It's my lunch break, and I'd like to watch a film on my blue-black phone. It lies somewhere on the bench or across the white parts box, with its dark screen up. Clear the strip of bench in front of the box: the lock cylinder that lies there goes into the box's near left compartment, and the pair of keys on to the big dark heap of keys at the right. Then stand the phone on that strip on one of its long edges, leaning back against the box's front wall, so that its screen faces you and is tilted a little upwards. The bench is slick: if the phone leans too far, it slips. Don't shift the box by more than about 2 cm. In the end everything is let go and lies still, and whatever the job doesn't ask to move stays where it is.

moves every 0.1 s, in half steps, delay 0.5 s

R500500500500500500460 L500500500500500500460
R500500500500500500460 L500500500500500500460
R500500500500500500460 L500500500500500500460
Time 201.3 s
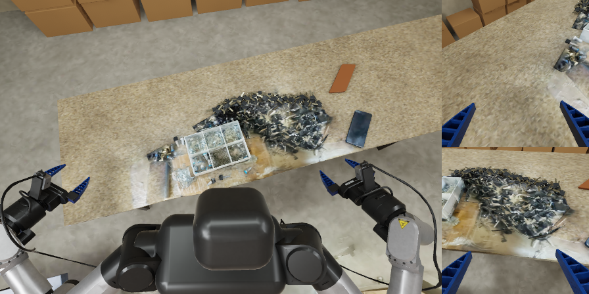C573 R601716301465557574591503541102e605681187 L371717296536554576590502456102e389693197

R500500500500500500465 L500500500500500500472e500484494
R500500500500500500477 L500500500500500500485e500484494
R500500500500500500491 L500504498498500500495
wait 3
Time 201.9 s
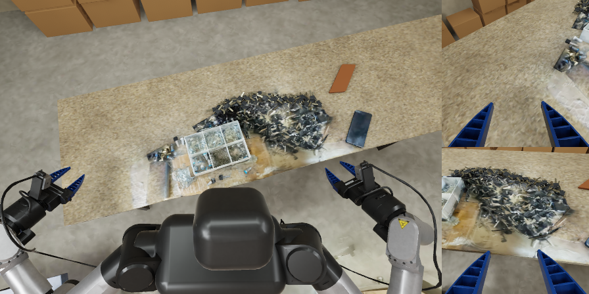C573 R601716301465557574591503541043e605681187 L371716296536554576590502456047e389693197

R500500500498498498500e502496502
R498502502496494492500e510486509
R498506504493488484500e519472517
R494512508487482475500e529458528
R491516510484476469500e536446540
R485518513482470465500e537438552
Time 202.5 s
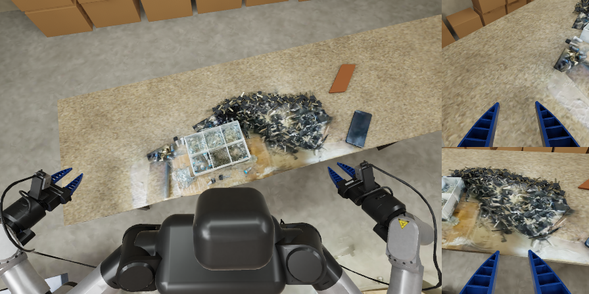C573 R601716301465557574591502541035e606680188 L371717296536554576590502456043e389691196

R481522515482464461500e538432566
R473524519480458459500e538430580
R465530522480452457500e535434596
R453534525482448459500e530440610
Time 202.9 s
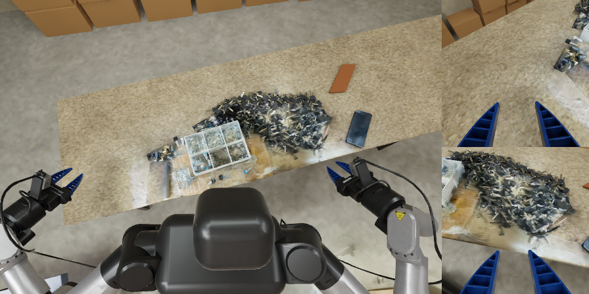C573 R600718303467568565585492552035e610673194 L371717296536554576590502456043e389691196

R443540525482444461500e521448619
R433546524484442465500e513460629
R419550522486440471500e505474632
R407554515487438475500e497490634
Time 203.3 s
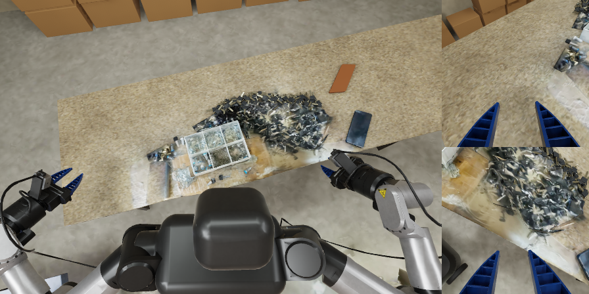C573 R596723307474585546562478575035e617660210 L371717296536554576590502456043e389691196

R397556508489438481500e489504632
R388554500491440487500e481516625
R384552492494444492500e474528615
R385550484494448498500e470538603
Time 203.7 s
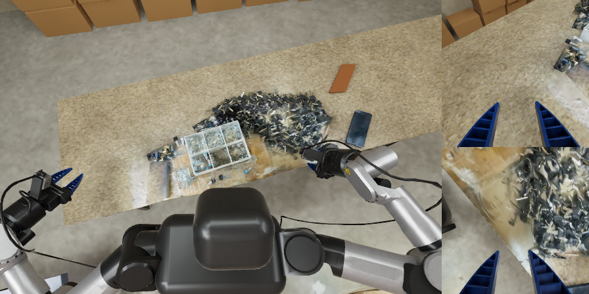C573 R583732313482594528520476595035e621652235 L371717296536554576590502456043e389691196

R387546476494454502500e469544590
R397536476496460504500e468544576
R407528471498466506500e471540560
R425522474500472506500e475536545
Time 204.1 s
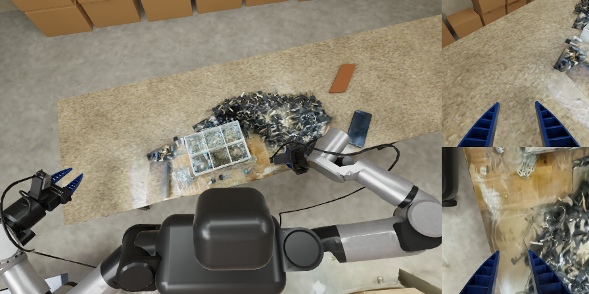C573 R561742314484597516476481595035e617654260 L371717296536554576590502456043e389691196

R445516479498480506500e480528531
R467508486498490504500e489516517
R486502495e496506508
hold
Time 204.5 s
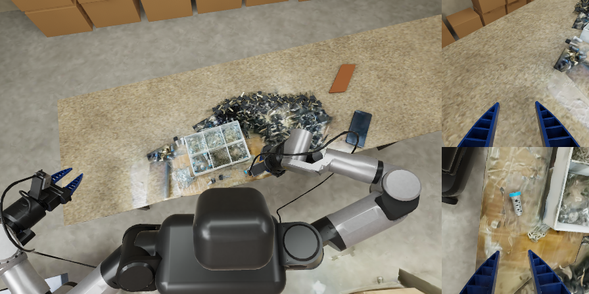C573 R540750310478597508450482585035e612661276 L371717296536554576590502456043e389691196

hold
hold
hold
R496506500
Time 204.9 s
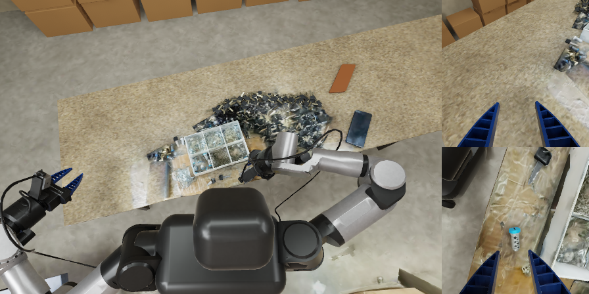C573 R532752307475597505443481580035e609666281 L371717296536554576590502456043e389691196

R494510500
R494516498
R492520500e489490511
R492522500e487488511
R496518504
R496516504
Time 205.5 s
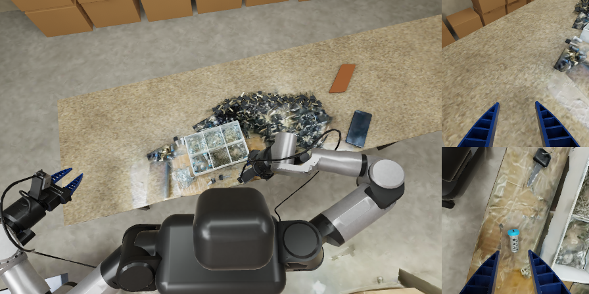C573 R532753307475597505443481580035e608666282 L371717296536554576590502456043e389691196

R496516502
R498510500500500500466
R500504498500500500466
R500500500500500500480
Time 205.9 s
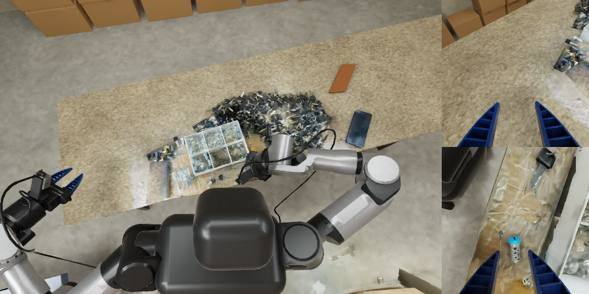C573 R530757307475597505443481580035e606666284 L371717296536554576590502456043e389691196

R500500500500500500488
R500484500500500500488
R500468500500500500488
R498432504
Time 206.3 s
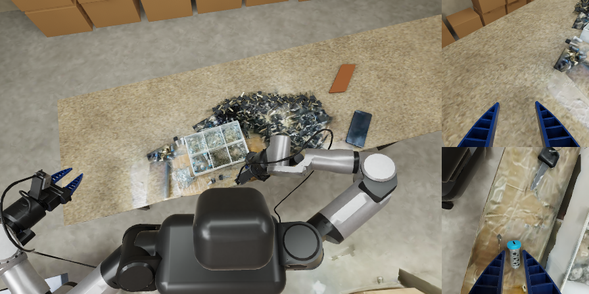C573 R530758307475597505443481580013e606667284 L371717296536554576590502456043e389691196

R500406504
R497412510
R497430510e499450484
R500462508e497464490
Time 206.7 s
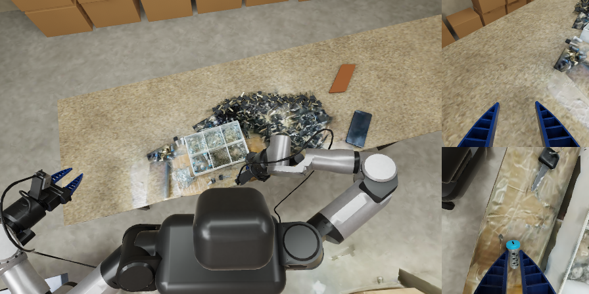C573 R530756306475597504443482580013e606665284 L371717296536554576590502456043e389691196

R501486510
hold
hold
hold
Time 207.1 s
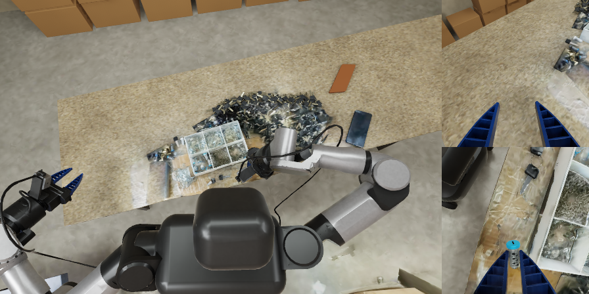C573 R530740306475597503443482580013e606658281 L371717296536554576590502456043e389691196

R478500507498506506490e491502510
R425508520489520519490e470514536
R364516535478536533490e442526565
R330524539472546540490e420538578
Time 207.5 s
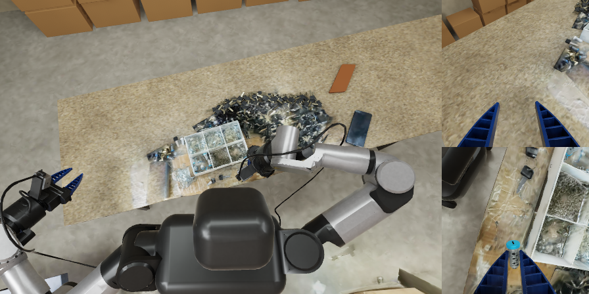C573 R530738307475597505443481580013e605655282 L371717296536554576590502456043e389691196

R324526534468548538490e412542573
R350526526470540530490e417540557
R403518515479526519490e444526535
R464510504492510506490e477512513
R494504502
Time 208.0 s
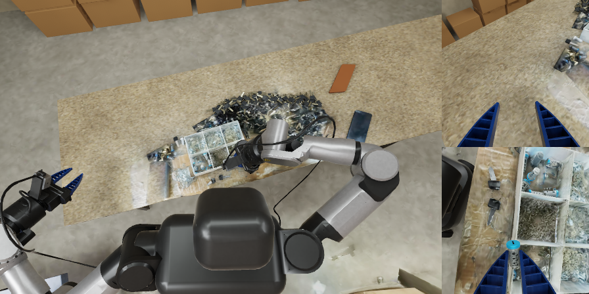C573 R505740313455589501469483593013e596659290 L371717296536554576590502456043e389691196

hold
hold
hold
R498504498
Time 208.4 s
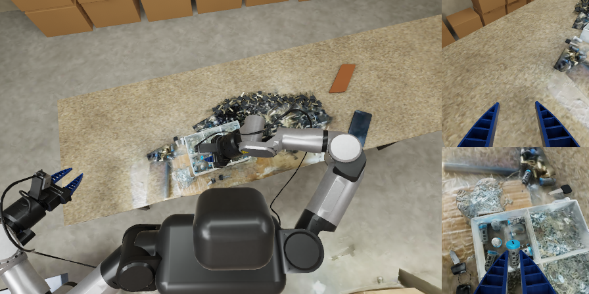C573 R484744317442582499490494599013e585664299 L371717296536554576590502456043e389691196

R496506500
R492512500
R490516501
R488520499
R488522499
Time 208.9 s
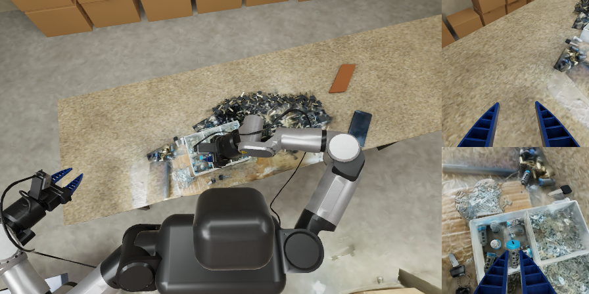C573 R484744317443582499490494599013e584665299 L371717296536554576590502456043e389691196

R486522499
R486522499
R486522499
R488522499
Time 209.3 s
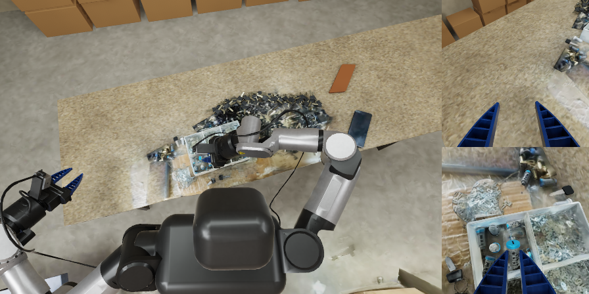C573 R482746317443582499490494599013e582666300 L371717296536554576590502456043e389691196

R488520499
R490518499
R494510500498500500514
R498502500498500500510
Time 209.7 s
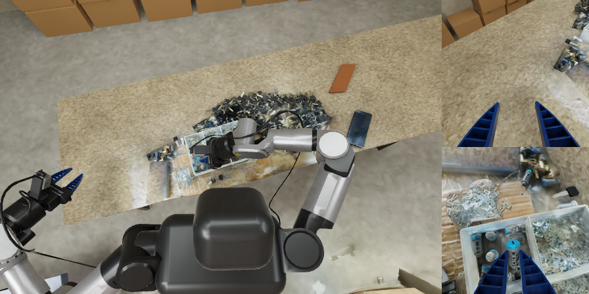C573 R479751317443582499490494599013e579668302 L371717296536554576590502456043e389691196

R510484499500500500507
R522468499
R530444502
R532428502
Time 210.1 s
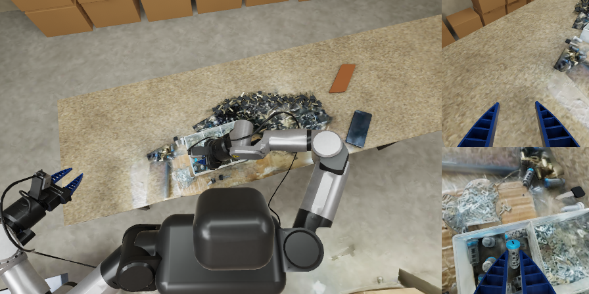C573 R477754317443582499490494599014e577670302 L371717296536554576590502456043e389691196

R522436503502500502518
R510452505502500502518
R504476500502500500510
R500490502
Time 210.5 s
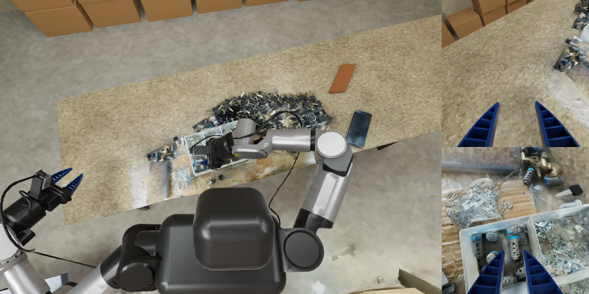C573 R481748316443582498490495599023e580667301 L371717296536554576590502456043e389691196

hold
hold
hold
R509502488500498496500e504498498
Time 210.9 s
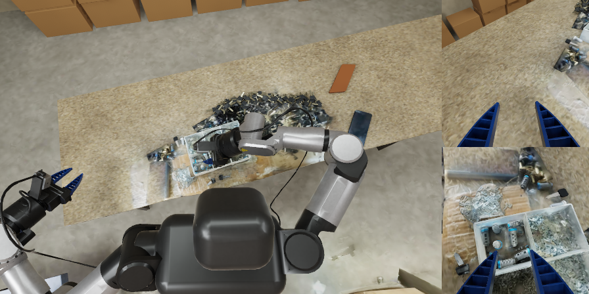C573 R484739317442582499490495599040e585663299 L371717296536554576590502456043e389691196

R534514460499496488500e512496493
R562524431501496478500e523492487
R581528418506498472500e529488484
R583522420508498472500e529488482
R573514440509498478500e525490483
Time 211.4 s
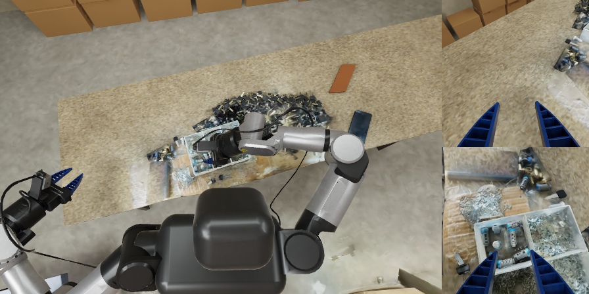C573 R484739316443582499490494599040e586662298 L371717296536554576590502456043e389691196

R546506464509498486500e517492489
R519502485504498494500e506496494
R502498496
hold
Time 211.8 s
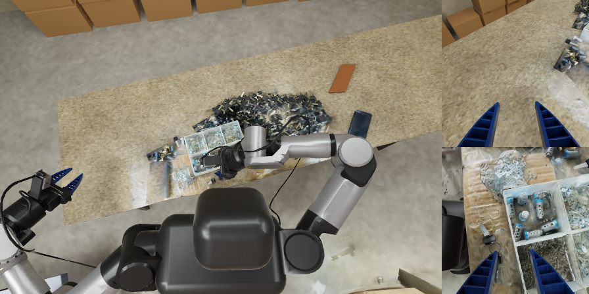C573 R500744302460591501488494599040e590660296 L371717296536554576590502456043e389691196

hold
hold
R494514504e494510506
R484544505e481528519
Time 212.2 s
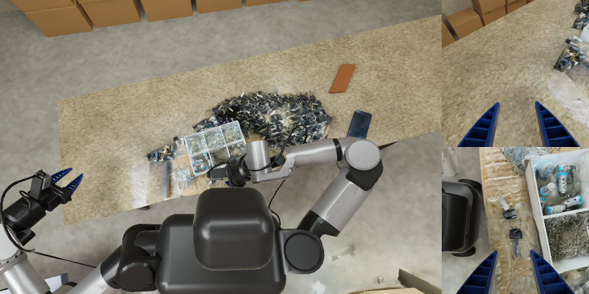C573 R505745297465594504487491599040e591660294 L371717296536554576590502456043e389691196

R482556499e477534521
R492534494e487520511
R498510496
hold
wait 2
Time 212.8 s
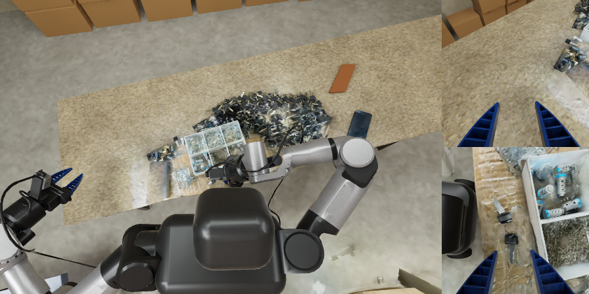C573 R503751299465593505486489598040e590662296 L371717296536554576590502456043e389691196

R498510500
R494516500
R492522500
R492526500
R494524500
R494520500
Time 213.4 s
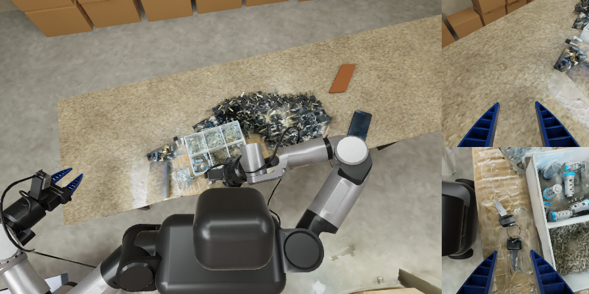C573 R502753298465594505487490599040e588665297 L371717296536554576590502456043e389691196

R496512500500502500460
R500504498500502500461
R500500498500500500475
R500500500500500500481
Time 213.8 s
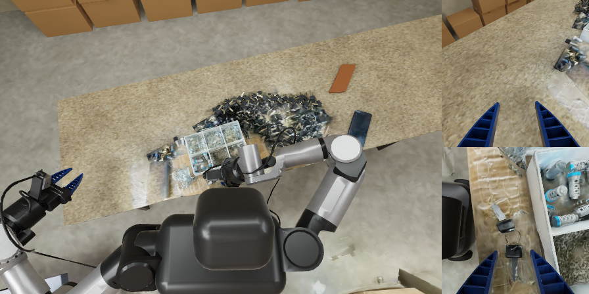C573 R501757299465594505487490599040e586667299 L371717296536554576590502456043e389691196

R502488500500500500481
R502476500500500500481
R500450502
R500430502
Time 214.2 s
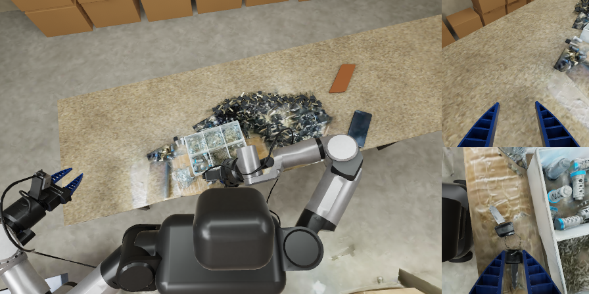C573 R500759299465593505487490599020e585668299 L371717296536554576590502456043e389691196

R498436506
R498454508
R500476504
R500490504
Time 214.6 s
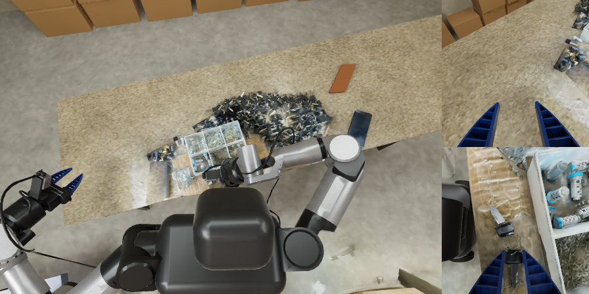C573 R501754298465594504488492599020e586665298 L371717296536554576590502456043e389691196

hold
hold
hold
hold
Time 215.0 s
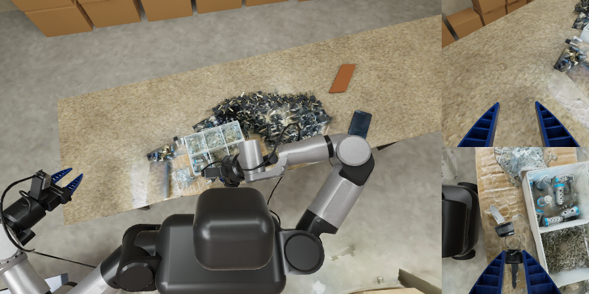C573 R500745298465593504488491599020e587660297 L371717296536554576590502456043e389691196

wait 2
R497498512500502502490e502506500
R496490544504508504490e510518499
R497482588508518508490e520536497
R511476629509526511490e529552492
R539478656507536510490e537564486
R579486671506546508490e541570478
R625500665502552506490e546570470
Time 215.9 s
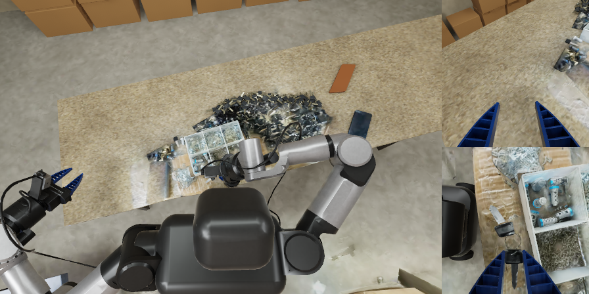C573 R500743302464593507489489599020e589662296 L371717296536554576590502456043e389691196

R666518645496556502490e546570462
R694534615490556497490e542584460
R698544575486552495490e534604460
R684546540486546495490e526616461
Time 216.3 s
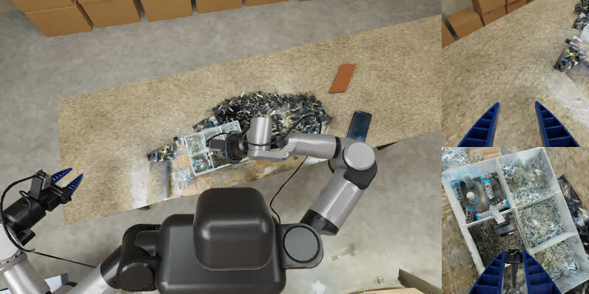C573 R507738333461590522513482597020e595670294 L371717296536554576590502456043e389691196

R647542514488534497490e518624467
R592530503492520498490e505626478
R538514500496508500490e492624492
R508506498e486624497
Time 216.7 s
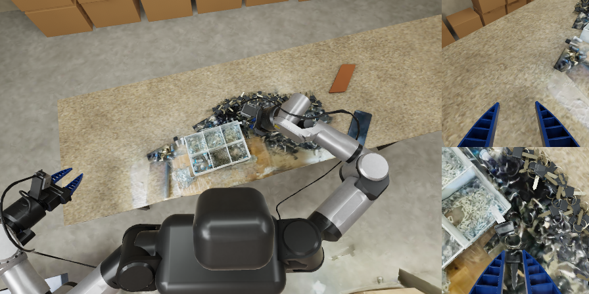C573 R544743357472591530548486587020e604673287 L371717296536554576590502456043e389691196

R502504498e486624497
R502504498e486624499
Re486624499
Re486624499
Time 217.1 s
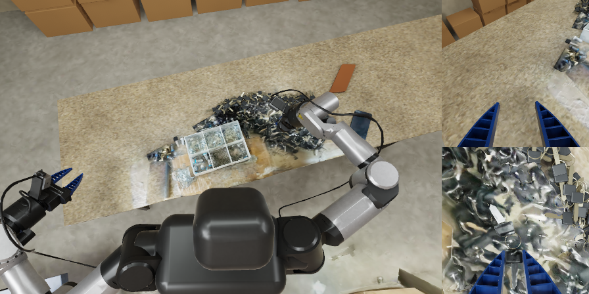C573 R564748359478593529561490579020e608673282 L371717296536554576590502456043e389691196

Re486624499
Re486624499
Re486622499
R500504500
R500508500
R500518500
R500524500e496488506
R500526498e494482506
R504518502
R502508502500500498521
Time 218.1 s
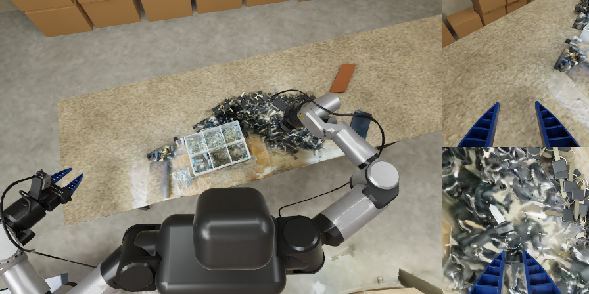C573 R564749359478593528561491579020e608673282 L371717296536554576590502456043e389691196

R500502502500500498521
R502488498500500500517e498472500
R502474496e498462496
R510444497
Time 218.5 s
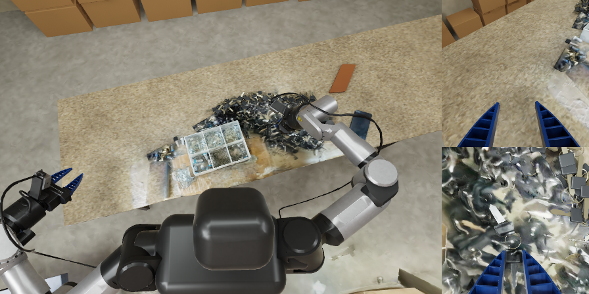C573 R564754358478593528561491579020e608672282 L371717296536554576590502456043e389691196

R508424492
R506424494502500498540
R504436498502500500540
R500464500500500500540
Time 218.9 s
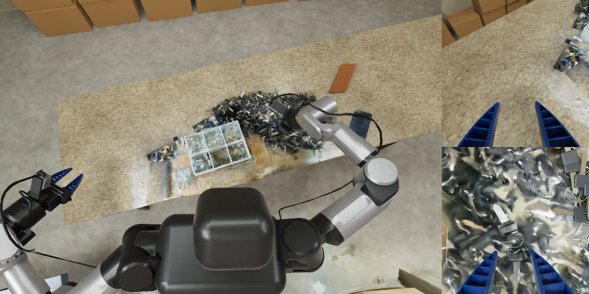C573 R564752358478593528561491578040e608668282 L371717296536554576590502456043e389691196

R502486504502500500529e496482500
R498498502500500500517e496486500
R502498500500498498506
hold
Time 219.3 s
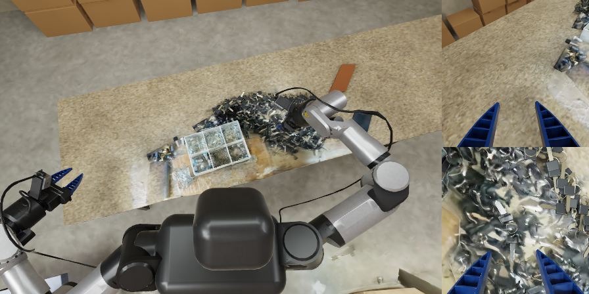C573 R566739356478594528561491578073e609662279 L371717296536554576590502456043e389691196

hold
hold
R508500504500506500500e500500500
R535508514498520504500e502506498
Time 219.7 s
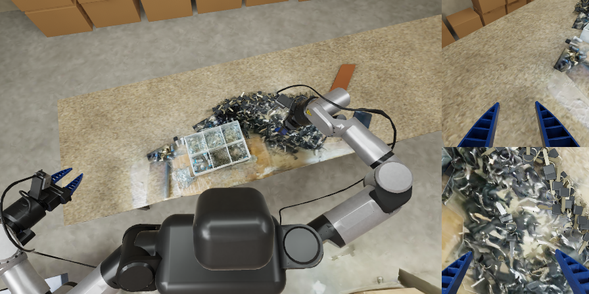C573 R566738356478593528561491578102e609660279 L371717296536554576590502456043e389691196

R577516526496538506500e506512496
R618528533494556508500e510518493
R651534530494568508500e513522491
R679538518494578506500e515524489
R696538501496582506500e515524485
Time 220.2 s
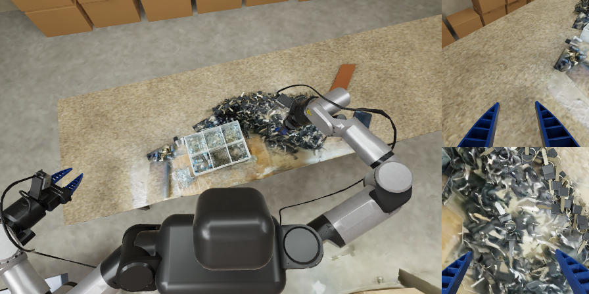C573 R568738357479593529565492575102e609661279 L371717296536554576590502456043e389691196

R703536483496582504500e515522485
R702532465498580502500e513522487
R683526452500572500500e513520485
R659518445500562498500e511516487
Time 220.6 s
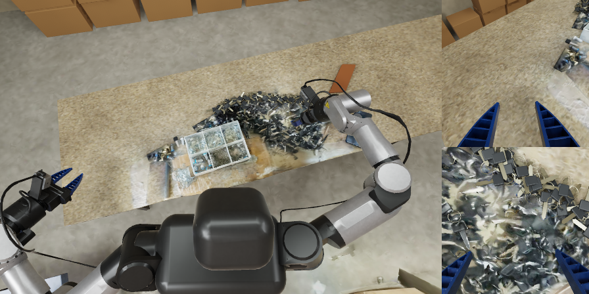C573 R597744363488594533593499538102e611664277 L371717296536554576590502456043e389691196

R621510453500546498500e506514492
R572506468500528498500e502508496
R527504485500512500500e500504500
R506502496
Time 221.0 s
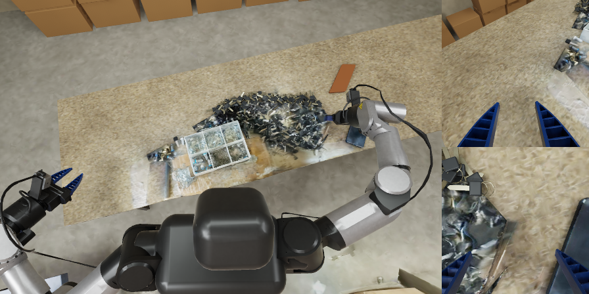C573 R637750358505594534598501482102e614668275 L371717296536554576590502456043e389691196

R504502498
hold
hold
hold
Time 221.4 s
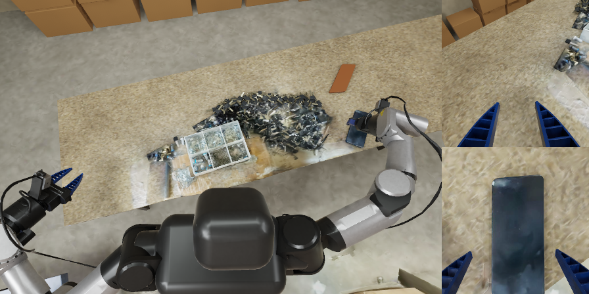C573 R653751351513594532592500461102e615670273 L371717296536554576590502456043e389691196

hold
hold
hold
R502504504
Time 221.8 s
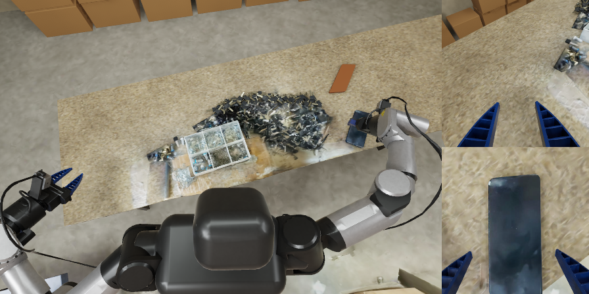C573 R653752351513594532592500461102e615671273 L371717296536554576590502456043e389691196

R504508506
R506516508
R506522508
R504524506
R504524506
R504522506
R502520506
R502510502500500500460
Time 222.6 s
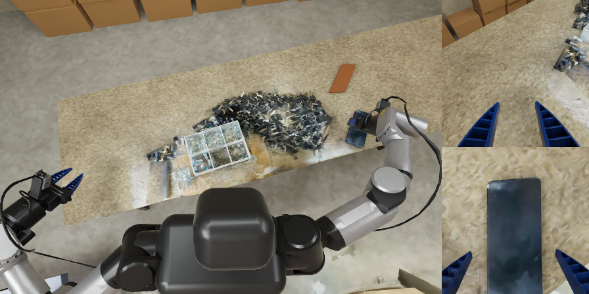C573 R654754353513594532592500461102e613673276 L371717296536554576590502456043e389691196

R502502500500500500460
R502498500500500500460
R500498500500500500460
R498498500500500500460
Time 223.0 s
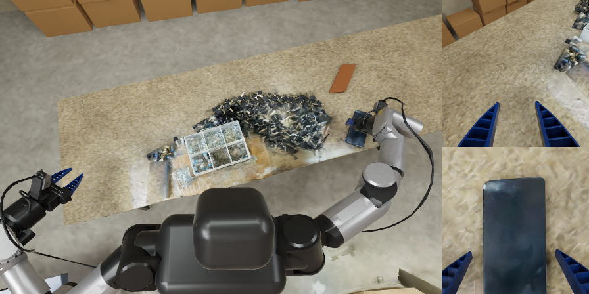C573 R655759354513594532592500461102e611677279 L371717296536554576590502456043e389691196

R500498500500502500460
R502478500e500480502
R504458498
R508444500
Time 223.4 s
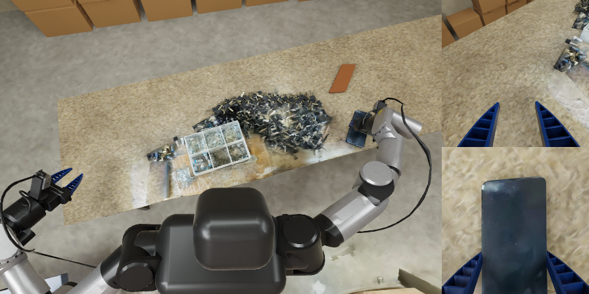C573 R655759354513594532592500461072e610678280 L371717296536554576590502456043e389691196

R504444502
R500466504
R502486504
R502496500
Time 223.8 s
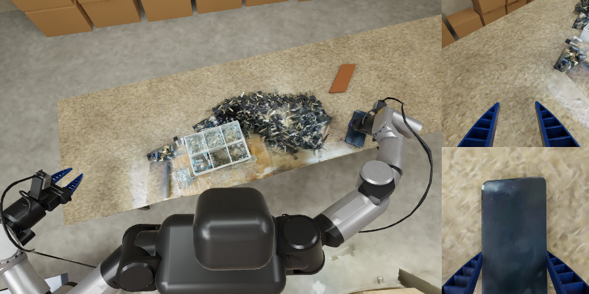C573 R655756354513594531592500461072e610675280 L371717296536554576590502456043e389691196

R502496500
hold
R502496500
R502496500
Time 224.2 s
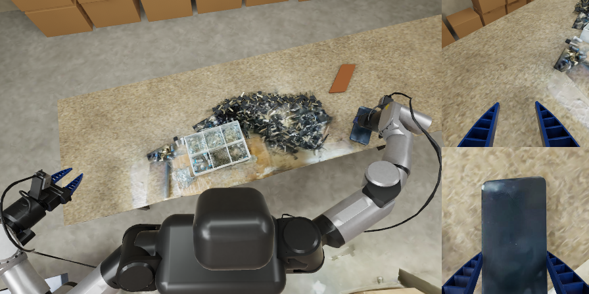C573 R655749354513594532592500461072e611671279 L371717296536554576590502456043e389691196

hold
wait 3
R488500507500494500490e496500504
R454500532500480500490e491498510
R406498563504460500490e485496519
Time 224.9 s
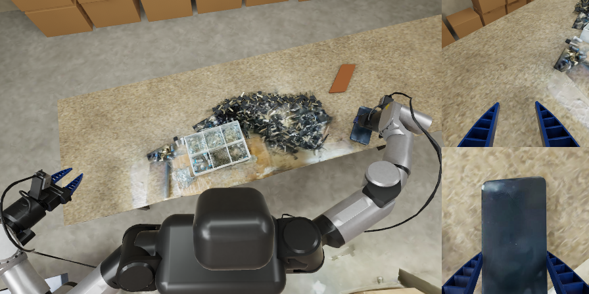C573 R655749354513594532592500460072e611671279 L371717296536554576590502456043e389691196

R353494588506440498490e481492523
R308484598508422496490e474488529
R264472601512408497490e466484536
R233458589516398493490e460478538
R208448564521390489490e456474538
R192436531525384487490e452468535
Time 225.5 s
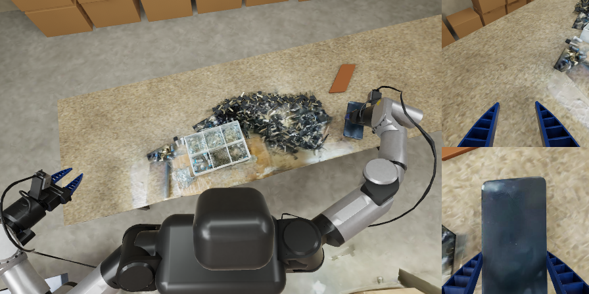C573 R639749364506593535599499486072e608670282 L371717296536554576590502456043e389691196

R190430493529382486490e448464533
R200428455533382484490e446460529
R218434418535384482490e447458523
R248442388535390482490e447458519
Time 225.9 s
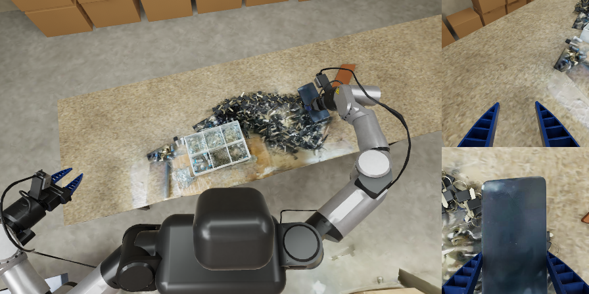C573 R587741381483589541583490555072e601666288 L371717296536554576590502456043e389691196

R285452368533396484490e449458513
R325464362531406484490e453460509
R365476368527420485490e458466506
R400486384523434489490e466472502
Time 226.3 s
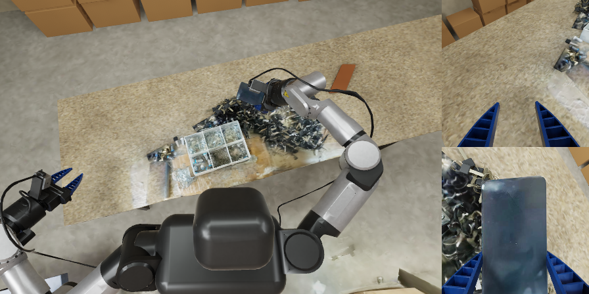C573 R526728374460584536512466593072e591658294 L371717296536554576590502456043e389691196

R435492412516452493490e476478501
R465498446510472495490e486488499
R485498479504488498490e494496500
R492498494
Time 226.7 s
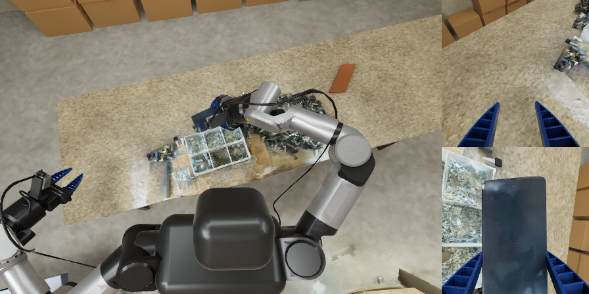C573 R489720347449583523449449569072e582651296 L371717296536554576590502456043e389691196

R496498500
R496498500
R496498500
R496498500
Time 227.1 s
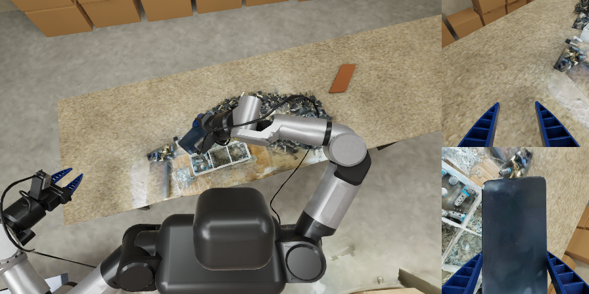C573 R481720335448584518432447551072e578648297 L371717296536554576590502456043e389691196

R496498500
hold
hold
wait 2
L506502504500500496500e500504502
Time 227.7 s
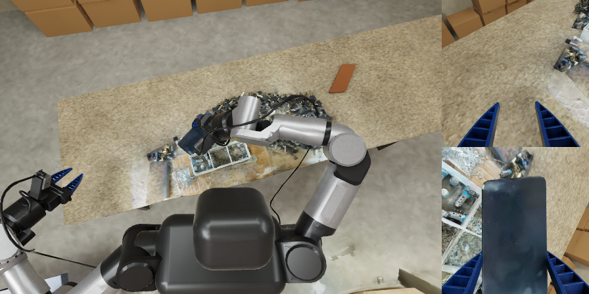C573 R481719335448583518432447551072e578648297 L371717296536554576590502456043e389691197

L523510521501500488500e497516512
L550520543499502474500e493532524
L577528560498504464500e492544538
L602526576494506456500e491552550
L627522585493510450500e490558564
L649512590491516449500e492558574
L668502585487520449500e495556584
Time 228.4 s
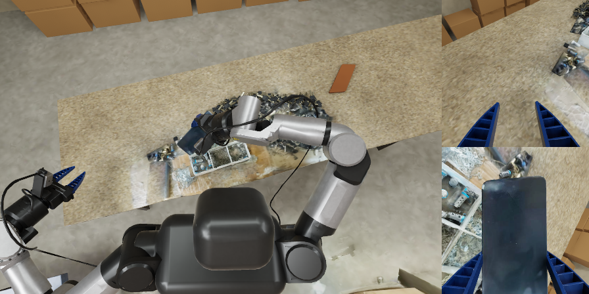C573 R480719335448583518432447551072e577648297 L375719300541551576590493456043e388695200

L678488576483524451500e499550590
L681478560480526455500e503542592
L678470544480528463500e505532592
L667468527480528469500e507522587
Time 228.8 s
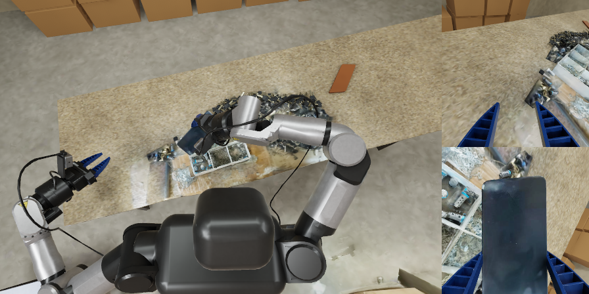C573 R480719335448583518432447551072e577648297 L400723317561537570579460453043e387705211

L647468514481526475500e510514579
L622472501483524483500e510510567
L592476495489518489500e509504551
L554486497494510494500e504502530
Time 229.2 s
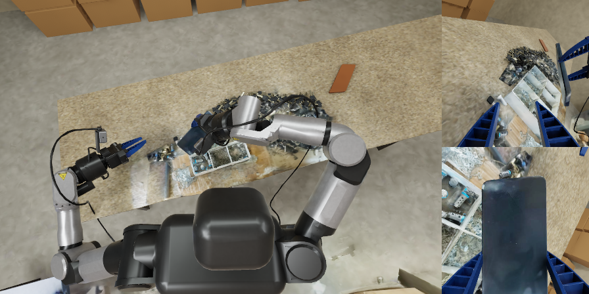C573 R480719335448583518432447551072e577648297 L436720330581523553552430451043e387713228

L522496497498506498500e503500512
L506498500
hold
hold
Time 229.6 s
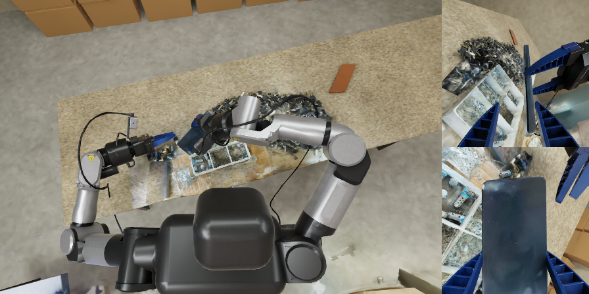C573 R480719335448583518432447551072e577648297 L461714331591517537534418454043e388716241

hold
hold
L504500500
L508500502
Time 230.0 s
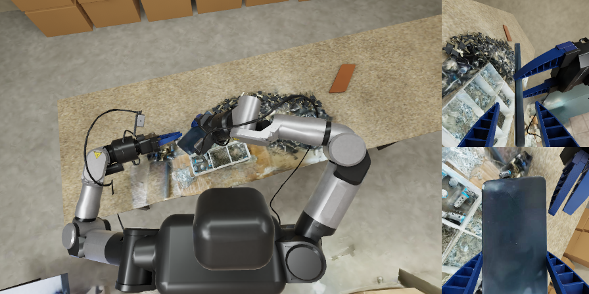C573 R480719335448583518432447551072e577648297 L464714331592516535532417454043e389716244

L514502505
L518504505
L516502505
L516500505
L516502505
L514502503
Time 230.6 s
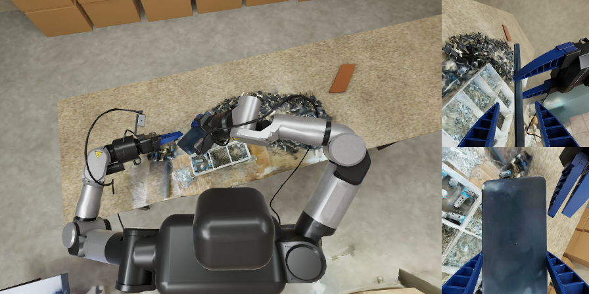C573 R480719335448583518432447551072e577648297 L465714332592516535532417454043e389716245

L512502503
L508500502
L508500502
L510502505
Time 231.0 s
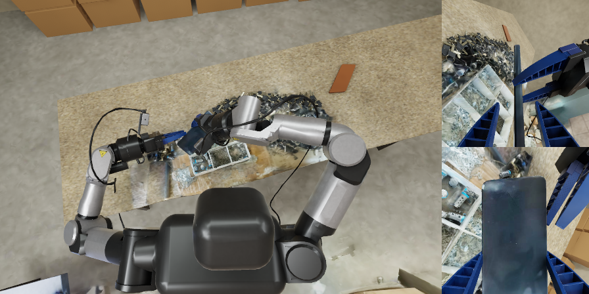C573 R480719335448583518432447551072e577648297 L468714333592516535532417454043e390716246

L512502503
L510502503
L510500503
L510500505
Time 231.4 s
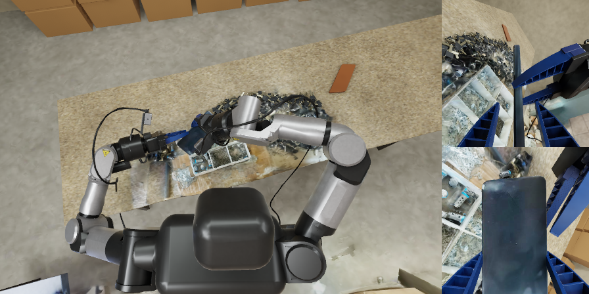C573 R480719335448583518432447551072e577648297 L470715333592516535532417454043e390717247

L510502503
L510502503
L510502503
L510500505
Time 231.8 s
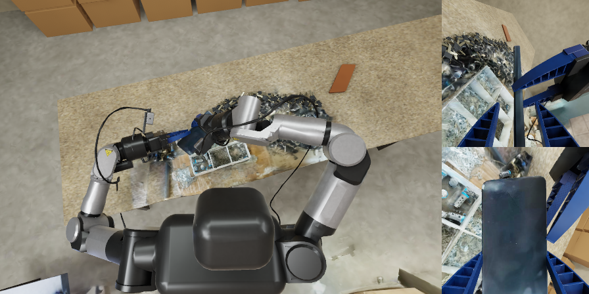C573 R480719335448583518432447551072e577648297 L471715334592516535532417454043e391717248

L508500502
L504500502500498500460
L502500500500498500460
L500500498500500500472
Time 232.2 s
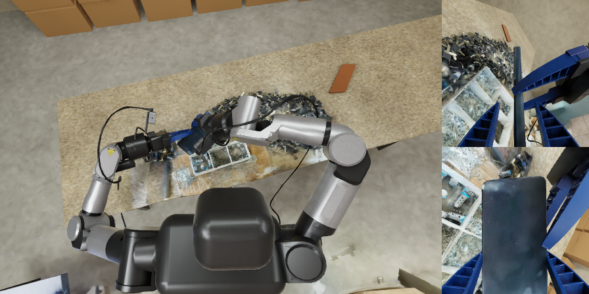C573 R480719335448583518432447551072e577648297 L473716334592516535532417454043e391718249

L502498498500502500483
L502498498500502500483
L502498498500500498483
hold
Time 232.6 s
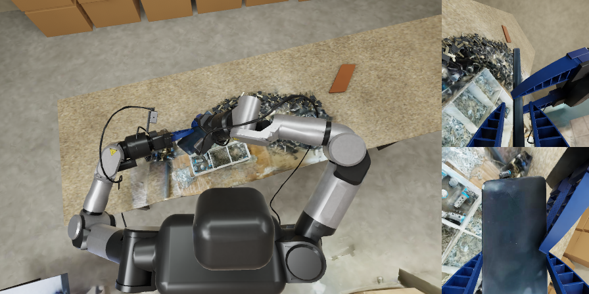C573 R480719335447583517432447551072e577648297 L474716335592516536532417454017e392718250

hold
hold
hold
hold
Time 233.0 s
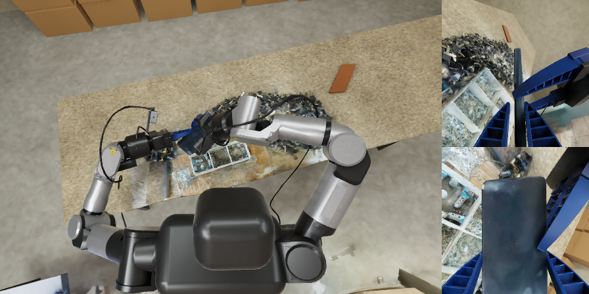C573 R480719335447583517433447551072e577648297 L474716335592516535532417454017e392718249

R500500500500500500531
R500500500500500500531
R504492498500500500526
R510486497500500500507
R520470493
R529458490
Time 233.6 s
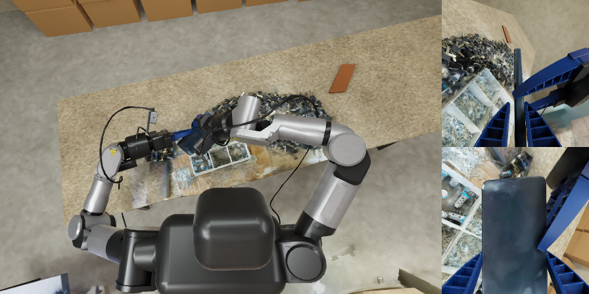C573 R480719335447583517432447551076e578648297 L474716335592516535532417454017e392718249

R547446491
R561442491
R570440496
R576440496
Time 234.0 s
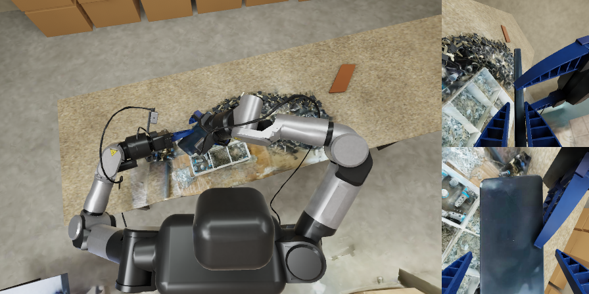C573 R482716334447583517433447551102e580646295 L474715335592516535531417454017e392718249

R562452499
R542466498
R520484497
R506494498
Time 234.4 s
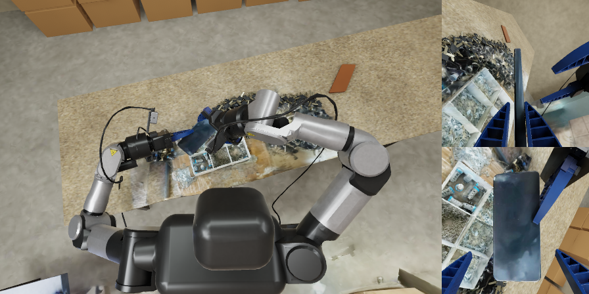C573 R494705333447583517432447551102e588644289 L474715335592516535531417454017e392718249

hold
hold
L512506493504504506490e498496504
L542520470511514519490e497492512
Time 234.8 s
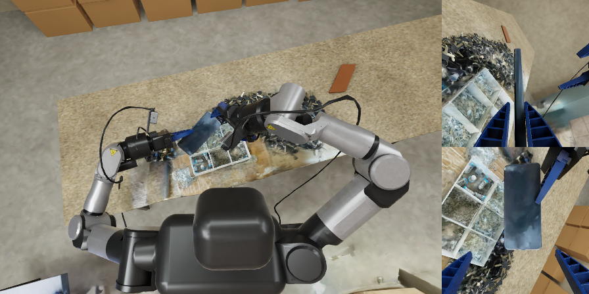C573 R503698333447583518433446551102e595643284 L474715335592516535531417454017e392718249

L580536436522528531490e497488520
L597548411532538542490e497484526
L598552395540542544490e496480530
L586548391542542540490e496478528
L568540398540540532490e497480526
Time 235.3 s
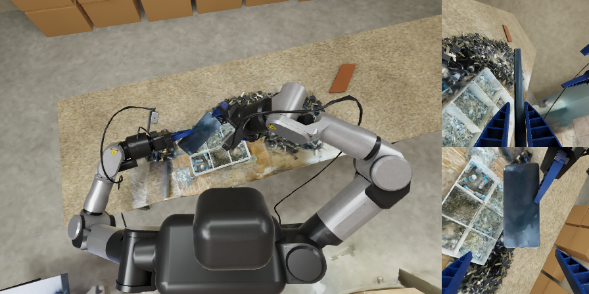C573 R503698333447583518433446551102e595643284 L477717333592520533535421450017e391717251

L547528416533534524490e499482520
L527518445521520515490e499488514
L511508477508508506490e500496506
L504502492
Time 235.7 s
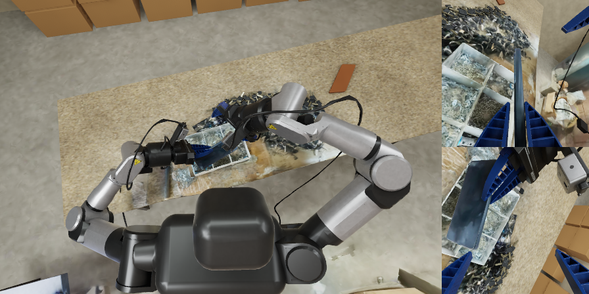C573 R503698332447583518433446551102e595643284 L496728314589542516538450422017e391714255

L502500496
L502500496
L502500496
L502502496
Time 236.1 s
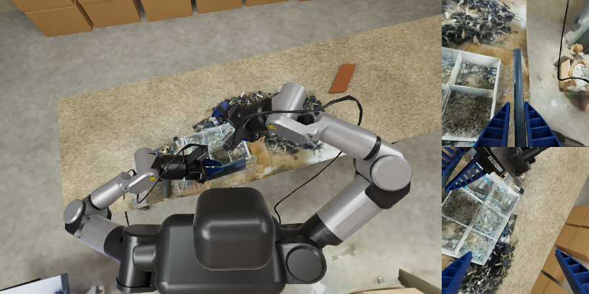C573 R503698332447583518433447551102e595643284 L502732303586550511530468410017e390711258

L502502496
L502502496
L502502496
L502502496
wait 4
L500502500
L500506502
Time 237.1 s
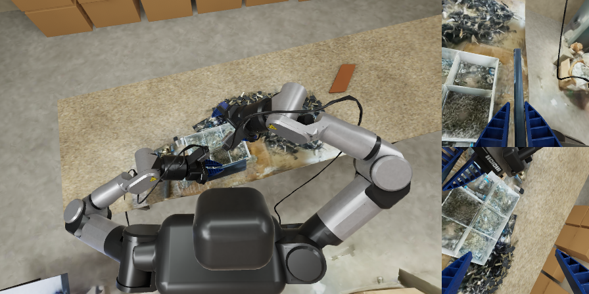C573 R503698332447583518433447551102e595643284 L502732303586550510530467410017e390711258

L500516506
L498524508
L497526510
L499526510
L499528510
L497528510
L497526510
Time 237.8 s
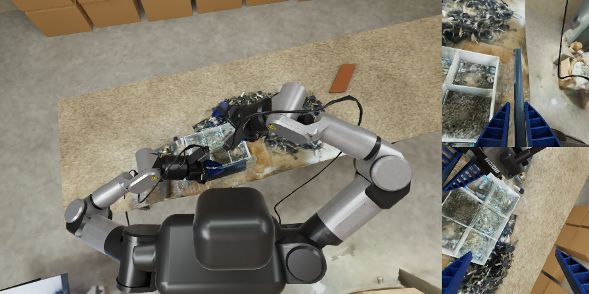C573 R503698332447583518433447551102e595643284 L502734303586550510529468410017e391712258

L499526510
L500522508
L498518504
L498512504
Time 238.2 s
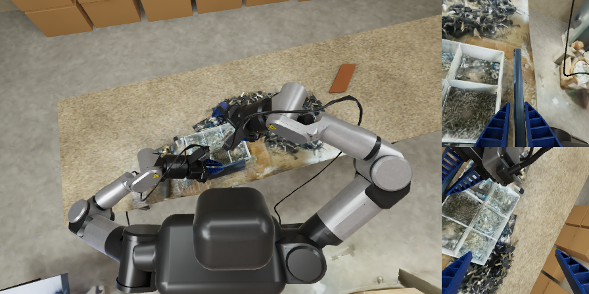C573 R503698332447583518433447551102e595643284 L502740305586550510529468410017e392715257

L498512502
L500508502500500500517
L498506500500500500517
L492500498500500500514
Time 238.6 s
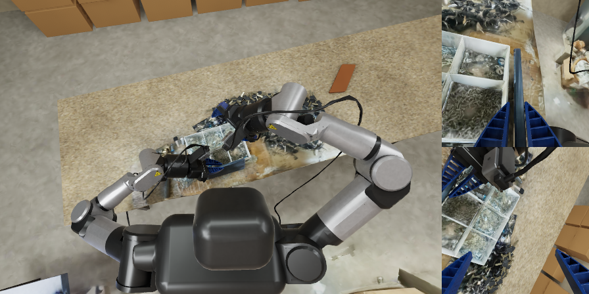C573 R503698332447583518433447551102e595643284 L502744307586550510529468410017e393716257

L486494497
L472480498
L462470496
L460450498500500502527
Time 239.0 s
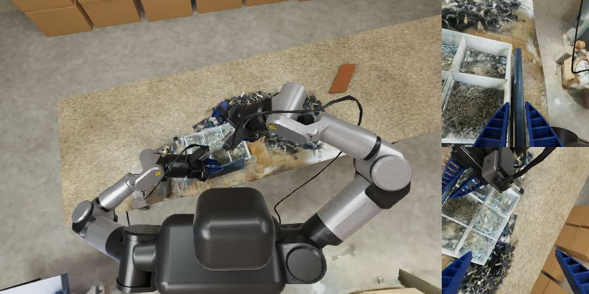C573 R503698332447583518433447551102e595643284 L502745307586550510529468410031e393717256

L460432498500500502527
L470440500502498502515
L480458501
L490480497
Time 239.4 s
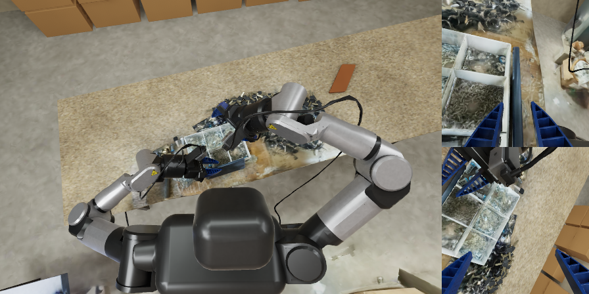C573 R503698332447583518433447551102e595643284 L497741306586550510529467410033e390713255

L496494500
hold
hold
hold
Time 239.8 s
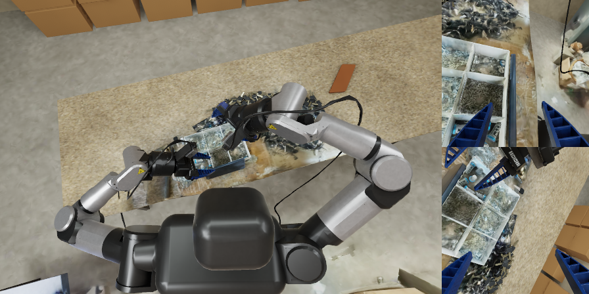C573 R503698332447583518433447551102e595643284 L491730306586550510530467410059e386707253

hold
hold
hold
hold
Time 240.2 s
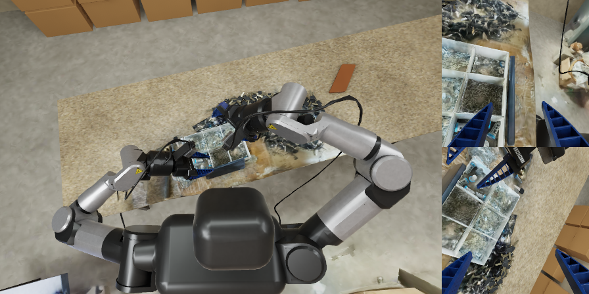C573 R503698332447583518433447551102e595643284 L491729306586550510530467410059e386706253

hold
hold
hold
hold
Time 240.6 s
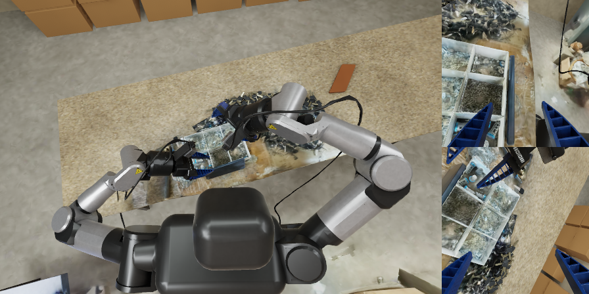C573 R503698332447583518433447551102e595643284 L491729306586550510530467410059e386705253

hold
hold
hold
hold
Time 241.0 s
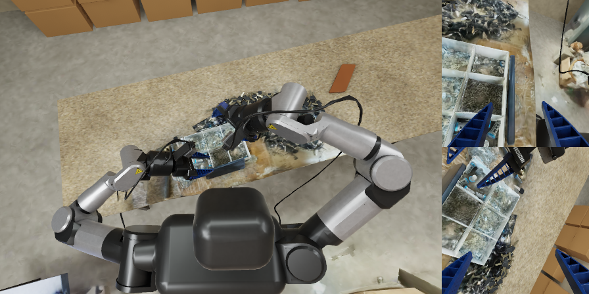C573 R503698332447583518433447551102e595643284 L491729306586550510530467410059e386705253

done
